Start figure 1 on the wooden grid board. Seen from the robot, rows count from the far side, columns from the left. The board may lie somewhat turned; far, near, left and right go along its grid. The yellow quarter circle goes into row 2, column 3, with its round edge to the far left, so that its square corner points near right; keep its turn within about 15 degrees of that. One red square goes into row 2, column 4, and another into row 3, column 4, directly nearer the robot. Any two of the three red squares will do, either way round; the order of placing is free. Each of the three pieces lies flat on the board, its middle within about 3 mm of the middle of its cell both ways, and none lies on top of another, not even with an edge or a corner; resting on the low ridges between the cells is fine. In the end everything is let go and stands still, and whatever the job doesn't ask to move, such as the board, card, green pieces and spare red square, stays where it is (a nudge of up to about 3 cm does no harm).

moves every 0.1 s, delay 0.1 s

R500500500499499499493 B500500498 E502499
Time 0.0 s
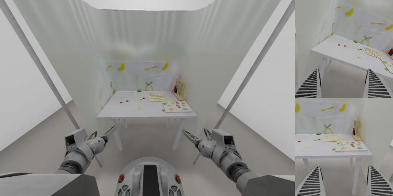C531 R572607342498539592600499503119e553564180 L442605341498536593594469514119e459563179 E500530

R500499500499498499493
R497498502496493496487
R496497502493489493492
R492496505489483489488
R490496507487479486493
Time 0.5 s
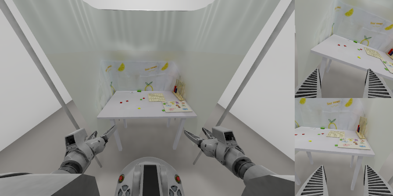C531 R572608341491547588599492515100e563571185 L442605342498536593594469514119e459563179 E500530

R487494510486477484488e643544598
R487496509484473480492e648522633
R489496509482469476487e652476650
R495494511481466472492e643427650
R498493512480460469488e621392642
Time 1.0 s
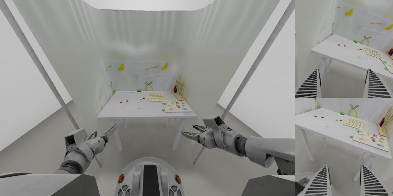C531 R564609344474565571588485546078e605582216 L442605342498536593594469514119e459563179 E500530

R498490513480456468493e590373632
R494492513480448468488e556372615
R490494513481442468492e528405604
R486501509482432467487e509437609
R500496514486424464492e496454616
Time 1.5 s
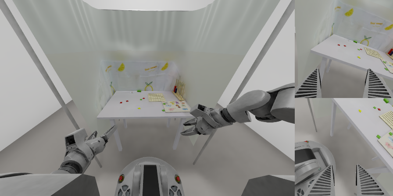C531 R557612346465586538546480587057e633556254 L442605342498536593594469514119e459563179 E500530

R517495518490414457488e492424616
R530494515492424458493e493422601
R540499513494410450500e484395612
R547503514498400445500e477380614
R553508514502390441500e468372616
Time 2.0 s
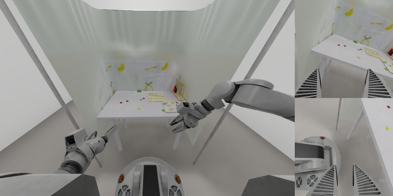C531 R541613350457588520505481598042e631554274 L442605342498536593594469514119e459563179 E500530

R557513515507385442500e465373609
R561519515512381443500e462375603
R567522515515383446500e461378594
R571525516517386449500e460383585
R577526516518395452500e461389573
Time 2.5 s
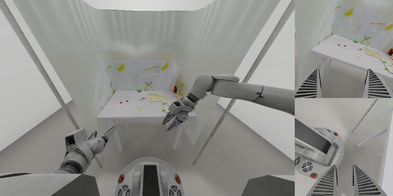C531 R531614352461592503453477585042e627545291 L442605342498536593594469514119e459563179 E500530

R582525516518407456500e464398561
R582519517515425462500e469410545
R574509517511447470500e476426529
R550495517507471482500e485451515
R513486515504491494500
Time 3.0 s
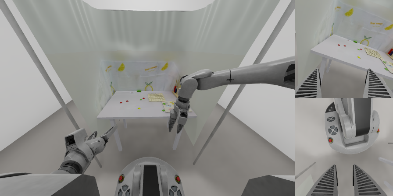C531 R548624353498600498401498516042e618522308 L442605342498536593594469514119e459563179 E500530

R499494505
hold
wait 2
B505499504
B510497508
B515496511
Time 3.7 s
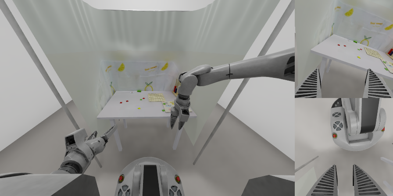C531 R550622356501600501401501512042e617517310 L442605342498536593594469514119e460563179 E500530

B518495513
B520494513
B521494514
B521494513
B521494514
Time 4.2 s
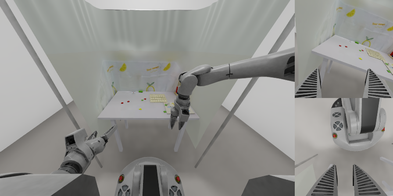C530 R548618350501600501401501512042e615513303 L440602335498536593594469514119e457560173 E500530

B521494514
B521494514
B521494514
B521493513
B520493513
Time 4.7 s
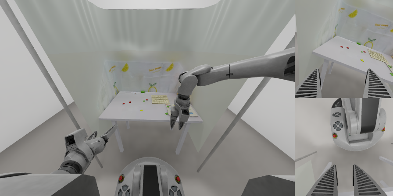C530 R551618347501600501401501512042e618513300 L443601333498536593594469514119e461559170 E500530

B520493513
B520494514
B521494514
B521494514
B521494513
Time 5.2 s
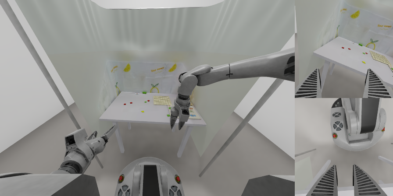C531 R549623351501600501401501511042e616518305 L441607336498536593594469514119e459565174 E500530

B521493513
B521493513
B520493514
B520493514
B520494514
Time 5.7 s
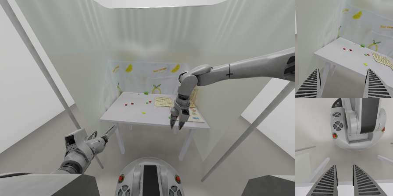C531 R545619353501600501401501512042e612514306 L437603339498536593594469514119e454561176 E500530

B521494514
B521494513
B521493513
B521493513
B521493514
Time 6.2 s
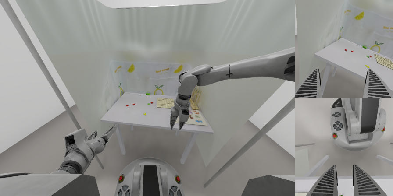C531 R547620352501600501401501512042e614515306 L439604338498536593594469514119e457562175 E500530

B520493514
B520494514
B520494513
B520494513
B521494514
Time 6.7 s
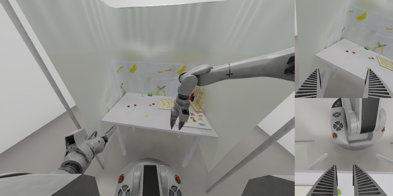C531 R551624347501600501401501513042e617519300 L442607334499536593594469513119e459565171 E500530

B521493514
B521493514
B521493513
B521493513
B520493513
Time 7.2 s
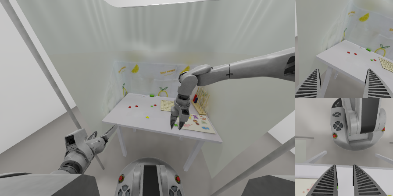C531 R548622350501600501401501512042e615517304 L440606336498536593594469514119e458564173 E500530

B520494514
B520494514
B520494514
B520494513
B521494513
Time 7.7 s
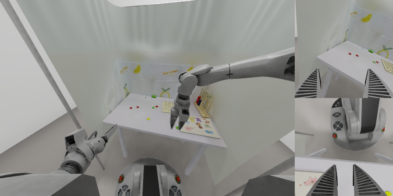C530 R547620351501600501401501512042e614515304 L439603338499536593594469513119e456561175 E500530

B521494513
B521494514
B521494514
B521494514
B521494513
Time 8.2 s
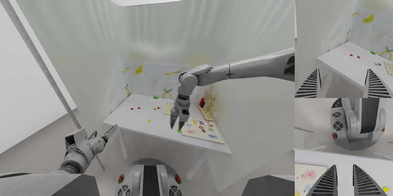C531 R549623350501600501401501512042e616518304 L441606336498536593594469514119e458564173 E500530

B521494513
B521495513
B521495513
B521495514
B521496514
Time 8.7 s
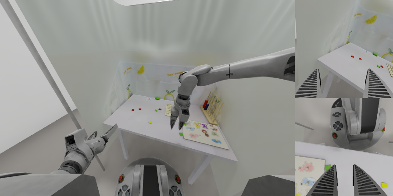C531 R549622346501600501401501512042e616517300 L441605332498536593594469514119e459563169 E500530

B521496514
B521496513
B521496513
B521496513
B521496514
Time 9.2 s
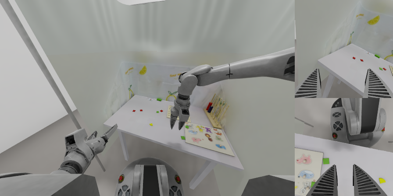C530 R548621349501600501401501512042e614516302 L439605335499536593594469513119e457563173 E500530

B521496514
B521496514
B521496514
B521496513
B521496513
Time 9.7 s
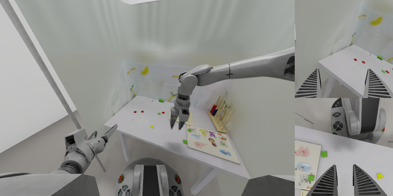C531 R549622351501600501401501511042e616517304 L441605335498536593594469515119e460563173 E500530

B521496513
B521496513
B521496514
B521496514
B521496514
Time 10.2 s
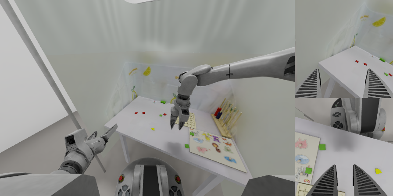C531 R549620353501600501401501512042e616515306 L441603339498536593594469514119e458561176 E500530

B521496513
B522495513
B522495514
B522495514
B522496514
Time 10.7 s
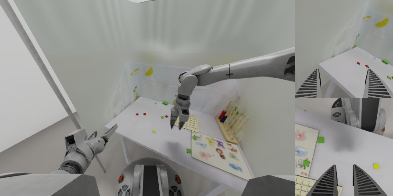C530 R552622352501600501401501511042e619517306 L444606337498536593594469515119e463564174 E500530

B521496513
B521496513
B521496513
B521496514
B521496514
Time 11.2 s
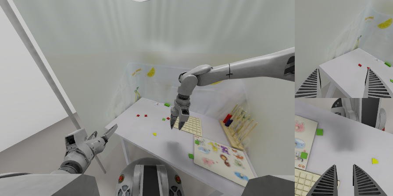C530 R550621350501600501401501513042e616516303 L441605336499536593594469513119e458563174 E500530

B522496514
B522496514
B522495513
B522495513
B521495513
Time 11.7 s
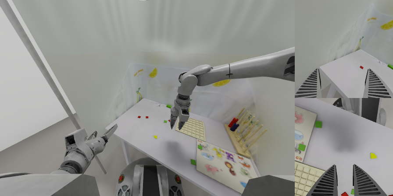C530 R549620351501600501401501512042e616515304 L441604336498536593594469514119e459562174 E500530

B521496514
B521496514
B521496514
B521496514
B521496513
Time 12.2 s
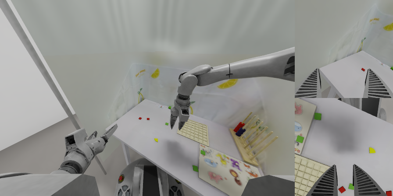C531 R549619351501600501401501511042e616514305 L440603336498536593594469514119e459561174 E500530

B522495513
B522495513
B522495514
B522495514
B521496514
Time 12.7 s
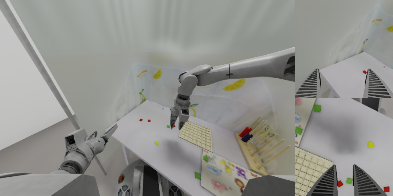C530 R548621351501600501401501511042e615516305 L440605336497536593594469515119e459563173 E500530

B521496514
B521496513
B516497510
B512498506
B507499502
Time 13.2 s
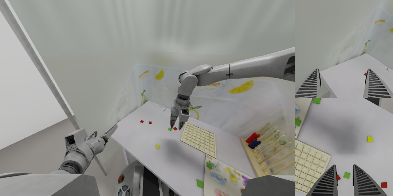C531 R544623351501600501401501513042e610518303 L435607338500536593594469512119e451565175 E500530

hold
hold
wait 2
R489502495501498501496
R479504490501495501500
R461512482501490500500
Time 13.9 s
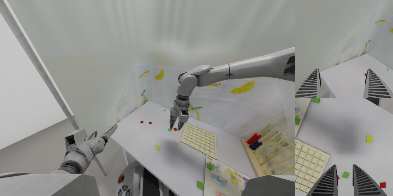C531 R542623349501600501401501511040e608518304 L435607338500536593594469512119e451565175 E500530

R447520475500487500500e469493527
R441531469499486500500e460499531
R443537470500486500500
R460540478500490500500
R477541485499494500500
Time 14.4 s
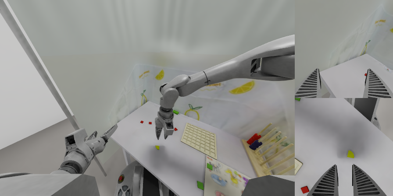C531 R517635339500600502400500491038e595519315 L435607338500536593594469512119e451565175 E500530

R490535493
R496529496
R499518499
R499510499
R499504500
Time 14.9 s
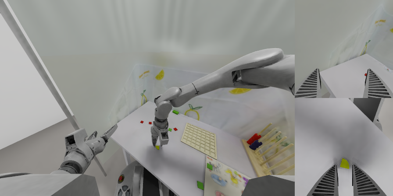C531 R513648336500600501401500487038e589526319 L435607338500536593594469512119e451565175 E500530

R499503500
R500502500
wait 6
R500502500
R500504501
R500505501
R500505500
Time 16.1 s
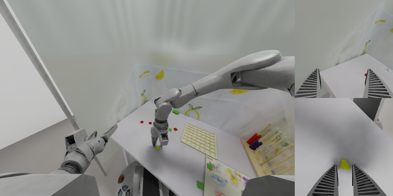C531 R513650336500600501401500487038e589527319 L435607338500536593594469512119e451565175 E500530

R499503500
R499502500
hold
hold
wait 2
R500501501500500500477
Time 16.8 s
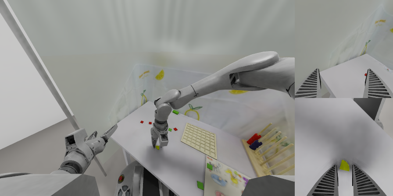C531 R513651336500600501401500487038e589528319 L435607338500536593594469512119e451565175 E500530

R500501501500500500477
R499499500500500500489
R500498500500500500493
R500499500500500500493
R500499500500500500493
R500496501
R500494501
R501485501
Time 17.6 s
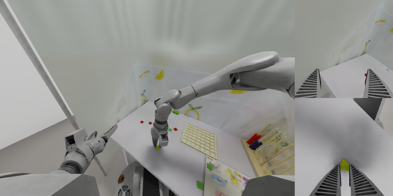C531 R513651336500600501401500487023e589527319 L435607338500536593594469512119e451565175 E500530

R501477501500501500490
R511476506501508500490
R521479511501514500490
R539487518501526500490
R551493523501535500490
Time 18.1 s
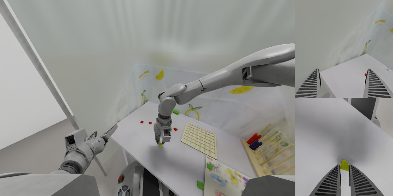C531 R519643338500600501400500502023e596523315 L435607338500536593594469512119e451565175 E500530

R560496526500541500490e539498469
R563496528500542500490e536500468
R563495531501543500490
R565497529501544500490
R566498528501544500490
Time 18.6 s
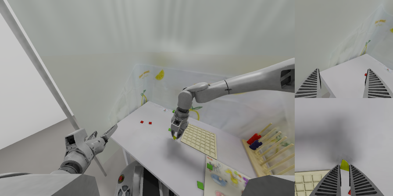C531 R549642349501600500425501566023e612524301 L435607338500536593594469512119e451565175 E500530

R566497527501544500490
R566497527500544499490
R565498528500544500490
R562500526501541500490
R559502522500539500490
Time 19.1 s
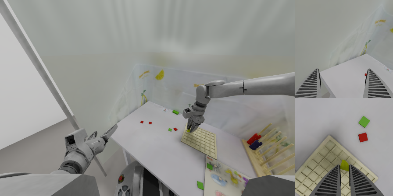C531 R582641362501600500492500600023e619528291 L435607338500536593594469512119e451565175 E500530

R545504517500530500490
R534507513500522499490
R517510506500511500490
R507511503500504500490
R500509501
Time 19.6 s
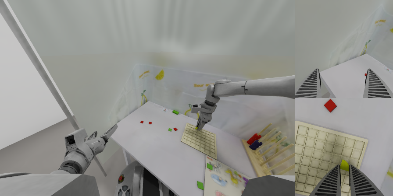C531 R601645368502600499531500595023e619531291 L435607338500536593594469512119e451565175 E500530

R497507501
R496504501
R496502502
R497500503
R497499502
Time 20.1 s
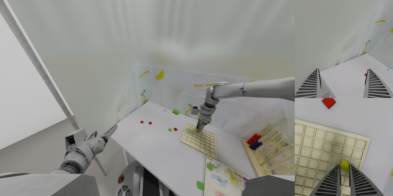C531 R601648368502600499532500595023e619533291 L435607338500536593594469512119e451565175 E500530

R497499502
R497499502
R497499502
R498499501
hold
hold
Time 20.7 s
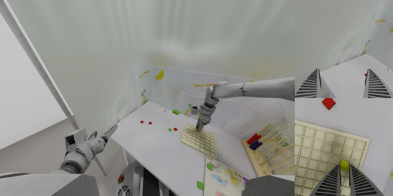C531 R601648368501600499532500595023e618533292 L435607338500536593594469512119e451565175 E500530

R498501500500498500490
R498503500500496500490
R499505500500496500490
R500507498
R502506498
R502504498
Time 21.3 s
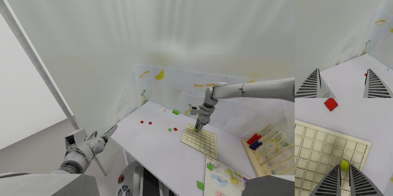C531 R599649368501600500528500596023e618533292 L435607338500536593594469512119e451565175 E500530

R502502499
R501502499
R501502499
R501501499
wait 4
R501500500500500500516
R501500500500500500516
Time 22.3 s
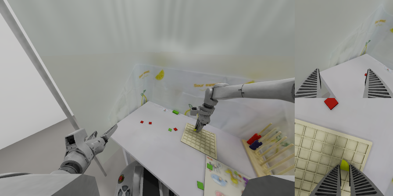C531 R600650368501600500527500596023e618534292 L435607338500536593594469512119e451565175 E500530

R500500500500500500513
hold
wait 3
R500498499
R500496499
R499488500
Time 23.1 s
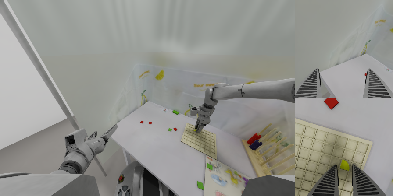C531 R600650368501600499527500596036e618533292 L435607338500536593594469512119e451565175 E500530

R499480501
R491480504500499500500
R483482506
R465489510500498500500
R451494512
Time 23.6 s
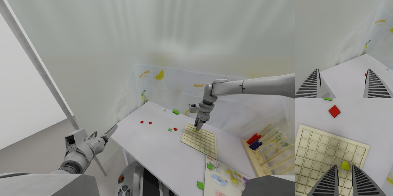C531 R595643369501600499526501597036e617531294 L435607338500536593594469512119e451565175 E500530

R441499512500497500500
R437501512500496500500
R434502512499495499500
R434502512499496499500e461515533
R433502512500496500500e458518530
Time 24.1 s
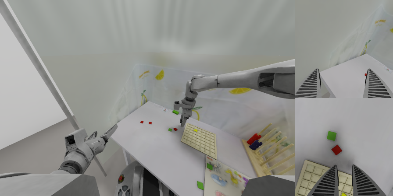C531 R565640377501600500521500598036e604531309 L435607338500536593594469512119e451565175 E500530

R435507507499496500500
R434505509499496500500
R432502511499496500500
R431501511499496500500
R431501511499496500500
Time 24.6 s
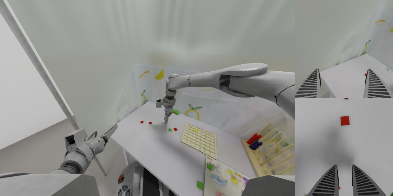C531 R534641385501600500515500599036e581537322 L435607338500536593594469512119e451565175 E500530

R435502510499496500500
R439502509500496500500
R453503507
R466505504
R481509501
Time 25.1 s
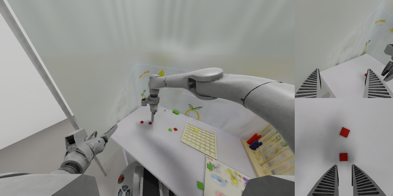C531 R508642391501600500510500599036e554542325 L435607338500536593594469512119e451565175 E500530

R490512498
R497512498
R499512499
R500510500
R499508500
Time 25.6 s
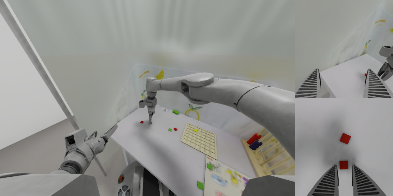C531 R504647391501600499510501600036e548545324 L435607338500536593594469512119e451565175 E500530

R499505500
R499503499e500496501
Re501495501
R498496504
R498497503
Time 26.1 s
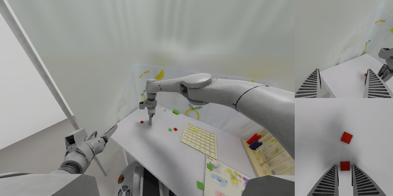C531 R504649390502600499510501600036e547546324 L435607338500536593594469512119e451565175 E500530

R499498501
hold
hold
hold
hold
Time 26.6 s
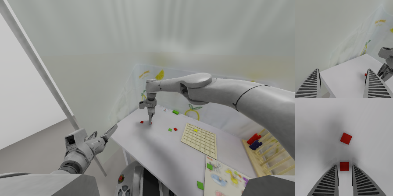C531 R504649390501600499510501600036e547546324 L435607338500536593594469512119e451565175 E500530

R500502500500499500500
R500504500
R501505500
R502507499
R501507499
R501505499
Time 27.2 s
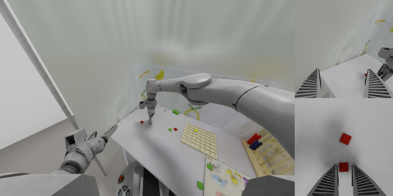C531 R504650391501600499509501600036e547546324 L435607338500536593594469512119e451565175 E500530

R501504498
R501503499
R501503499
R501503498
R500502498
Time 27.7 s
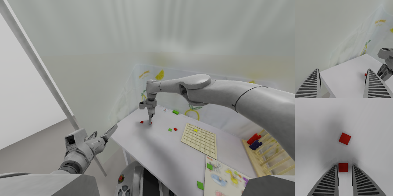C531 R504650391501600499509500600036e547547323 L435607338500536593594469512119e451565175 E500530

hold
hold
hold
hold
R500500500500500500478
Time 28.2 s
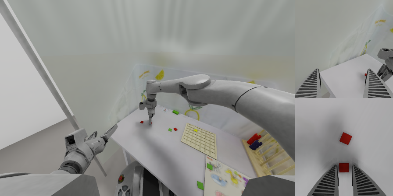C531 R504651391501600499509501600036e547547323 L435607338500536593594469512119e451565175 E500530

R500500500500500500478
R500500500500500500491
R500500500500500500494
R500500500500500500494
R500500500500500500494
R500498500500500500504
R500495500
R501486500
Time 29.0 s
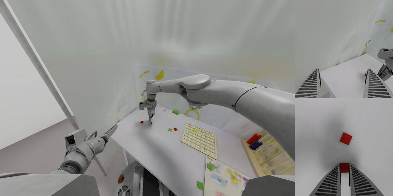C531 R504651390501600499508501600022e547546323 L435607338500536593594469512119e451565175 E500530

R503477501
R512476499500502500500
R520479498500504501500
R538486495501506501500
R551492492501508500500
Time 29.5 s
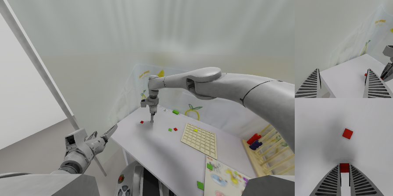C531 R509643388501600498510501599022e557540325 L435607338500536593594469512119e451565175 E500530

R564495489500510500500
R569496488500511500500
R572496487501511500500
R572496486501511500500
R572496485500511500500
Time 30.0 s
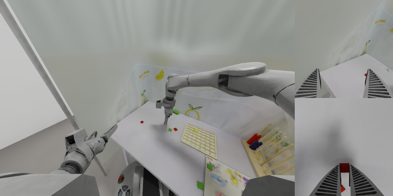C531 R540643381501600499525501597022e585536320 L435607338500536593594469512119e451565175 E500530

R572497485500511500500
R571496486501511500500
R571496486501511500500
R571496487501511501500
R569496487501511501500
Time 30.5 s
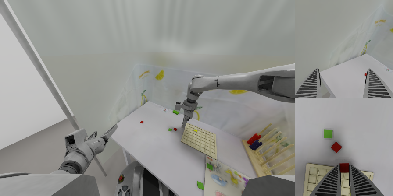C531 R575643372501600498542501591022e608534305 L435607338500536593594469512119e451565175 E500530

R563496488501510501500
R557497489501509501500
R542500493501506500500e515507476
R530503496501505500500e509509484
R515510494499503501500
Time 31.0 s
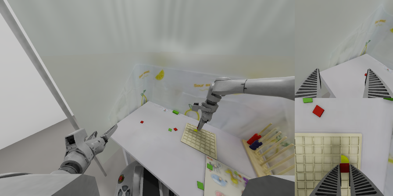C531 R602642366501600499554500584022e619534291 L435607338500536593594469512119e451565175 E500530

R508511496
R502509499
R501508500
R499505501
R498502501
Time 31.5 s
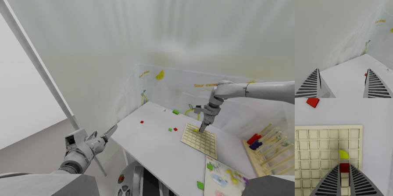C531 R606647364501600498555501583022e619536289 L435607338500536593594469512119e451565175 E500530

R498500502
R499499502
R499499502
R498499502
R499499502
hold
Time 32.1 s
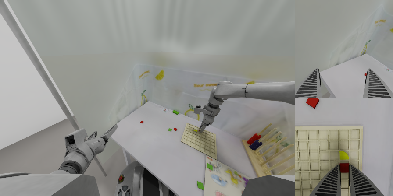C531 R605647365500600498555501583022e619537290 L435607338500536593594469512119e451565175 E500530

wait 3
R499502500
R499504500
R499506500
R500506500
R500504500
R500502500
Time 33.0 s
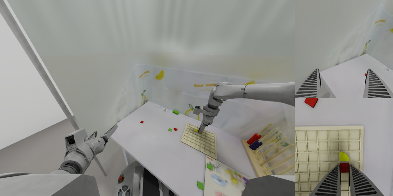C531 R605649365500600498555501583022e619537290 L435607338500536593594469512119e451565175 E500530

hold
hold
hold
hold
hold
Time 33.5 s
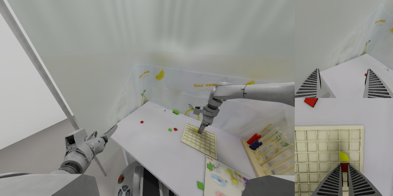C531 R605650365500600498555501583013e619538290 L435607338500536593594469512119e451565175 E500530

hold
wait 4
R500498500500500500526
R500496500500500500526
R497488500500498500515
R495481501501497500500
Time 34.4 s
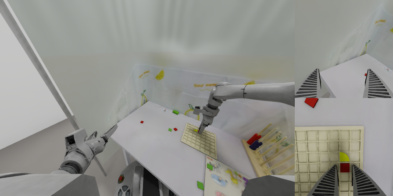C531 R604649365500600498555501584037e619537290 L435607338500536593594469512119e451565175 E500530

R478481504501486499500
R461484506500476499500
R444489509500467500500
R440494510500464500500
R437498508500463500500
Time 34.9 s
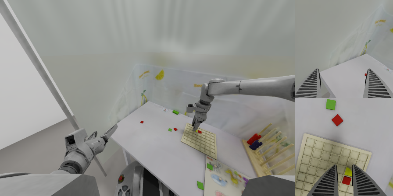C531 R587642368501600499522501598038e617533294 L435607338500536593594469512119e451565175 E500530

R437500508500463500500
R442504506500465500500
R447508506500468500500
R468513501499480499500
R485515499499491499500
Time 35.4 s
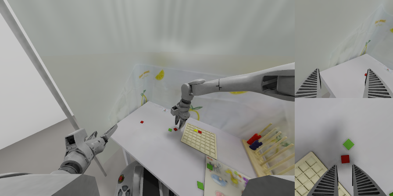C531 R559644373501600500465500594038e608532306 L435607338500536593594469512119e451565175 E500530

R497514499499497499500
R500512499
R502508500
R502505500
R502502500
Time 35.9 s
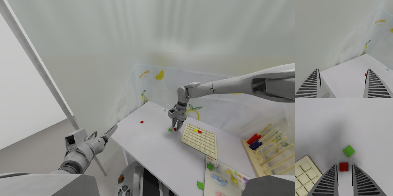C531 R556648373501600499460501592038e605534308 L435607338500536593594469512119e451565175 E500530

R502501499e500495500
R502501500e500495500
R501498502
hold
hold
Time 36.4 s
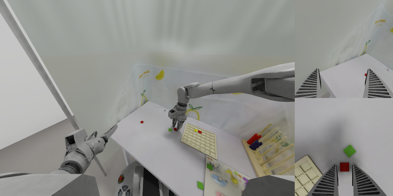C531 R556649373502600499460501592038e604533309 L435607338500536593594469512119e451565175 E500530

hold
hold
hold
hold
R500502500
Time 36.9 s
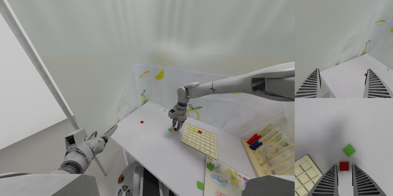C531 R557649373502600500460501592038e604533309 L435607338500536593594469512119e451565175 E500530

R500504500
R501506500
R501507498
R501506498
R500504499
R501503499
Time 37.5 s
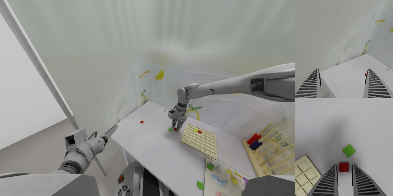C531 R557650373501600500460501592038e604534309 L435607338500536593594469512119e451565175 E500530

R501503499e500496500
R501502499e501496500
R500500500 B500500500
hold
R500494500
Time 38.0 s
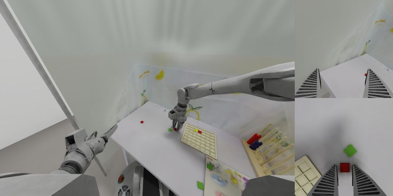C531 R557651373502600499460501592038e604533309 L435607338500536593594469512119e451565175 E500530

R500495500
R501497500
hold
R502501499
R502502499
R502503499
R502504499
R502504499
R501504499
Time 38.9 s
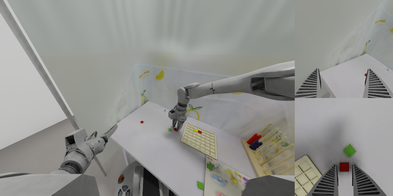C531 R557650373501600500460501592038e604533309 L435607338500536593594469512119e451565175 E500530

R501503500
R501503500
R500502499
R500502499
hold
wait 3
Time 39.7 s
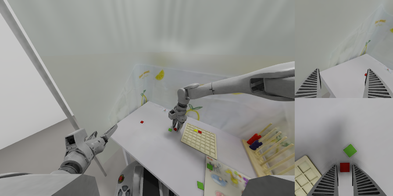C531 R557651373502600499460501592038e604533309 L435607338500536593594469512119e451565175 E500530

R500500500500501500493
R500500500500501500493
R500500500500501500482
R500500500500500500487
R500500500500500500495
hold
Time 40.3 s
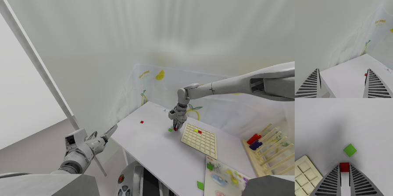C531 R557651373502600499460501592022e604533309 L435607338500536593594469512119e451565175 E500530

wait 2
R500498500500500500506
R500495500
R504486499500499501500
R510477498500497500500
R533477492501488500500
R554479488501480500500
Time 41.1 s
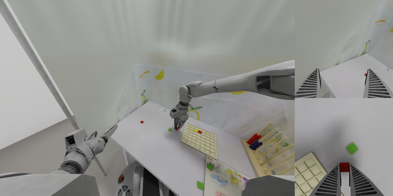C531 R560646371502600499456501590022e607531306 L435607338500536593594469512119e451565175 E500530

R565486483500477501500
R567491483500476501500
R568498482500476501500
R565501483500477501500
R543505488500486501500
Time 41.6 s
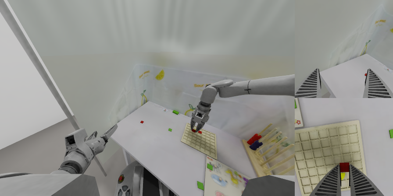C531 R591643362502600500423501564022e620529289 L435607338500536593594469512119e451565175 E500530

R522508493500493501500
R508509498
R504511497
R502508498
R501505498
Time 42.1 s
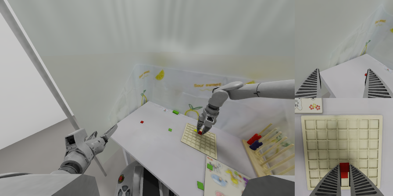C531 R599647360500600501417500556022e622531286 L435607338500536593594469512119e451565175 E500530

R502502499
R502501499
hold
hold
hold
hold
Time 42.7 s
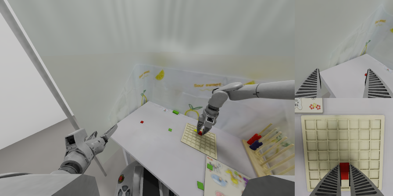C531 R600648359501600500417500556022e621531286 L435607338500536593594469512119e451565175 E500530

hold
R500502500
R501504500500501499500
R501505500
R500505499
R500504499
R499503500
hold
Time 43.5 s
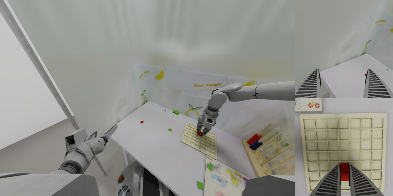C531 R600649359502600500417501556022e621532286 L435607338500536593594469512119e451565175 E500530

hold
hold
hold
R500500500500500500518
R500500500500500500518
R500500500500500500513
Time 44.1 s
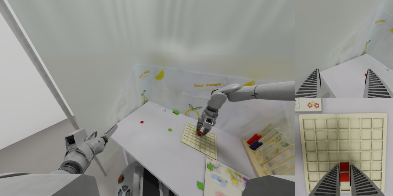C531 R600650359502600500417501556032e621532286 L435607338500536593594469512119e451565175 E500530

hold
hold
hold
hold
R500487500500500500522
R500474500500500500522
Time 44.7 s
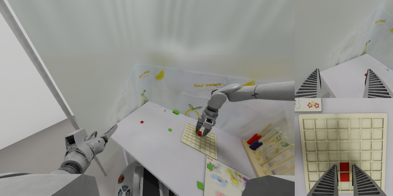C531 R600649359502600500417502556043e621531286 L435607338500536593594469512119e451565175 E500530

R500451504501500501513
R502435507
R506452516
R510477522
R512494521
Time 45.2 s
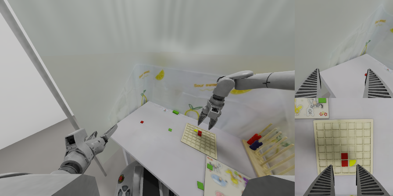C531 R603630362501600501418501557060e622526285 L435607338500536593594469512119e451565175 E500530

R511499519e489493521
R506500511e492492514
R502497507
R498496504
R498498500
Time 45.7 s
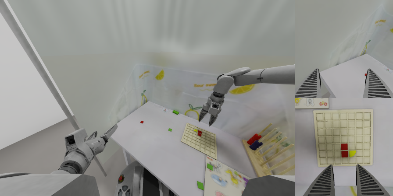C531 R607629369502600501418501557060e619524291 L435607338500536593594469512119e451565175 E500530

R498498500
R498498500
hold
hold
hold
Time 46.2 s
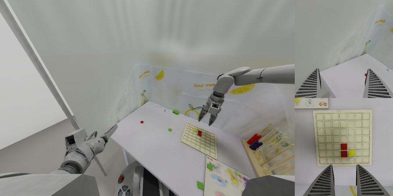C531 R607629369501600501418501557060e619524291 L435607338500536593594469512119e451565175 E500530

hold
hold
hold
hold
hold
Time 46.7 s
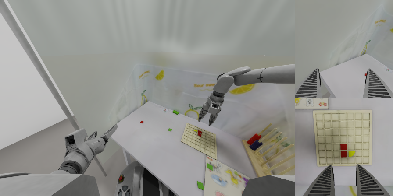C531 R606629369501600501418501557060e619524291 L435607338500536593594469512119e451565175 E500530

hold
hold
hold
hold
hold
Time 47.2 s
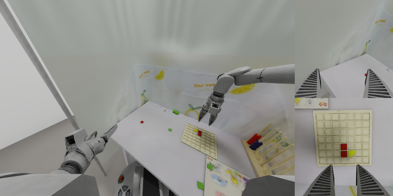C531 R606629369501600501418501557060e619524291 L435607338500536593594469512119e451565175 E500530

done
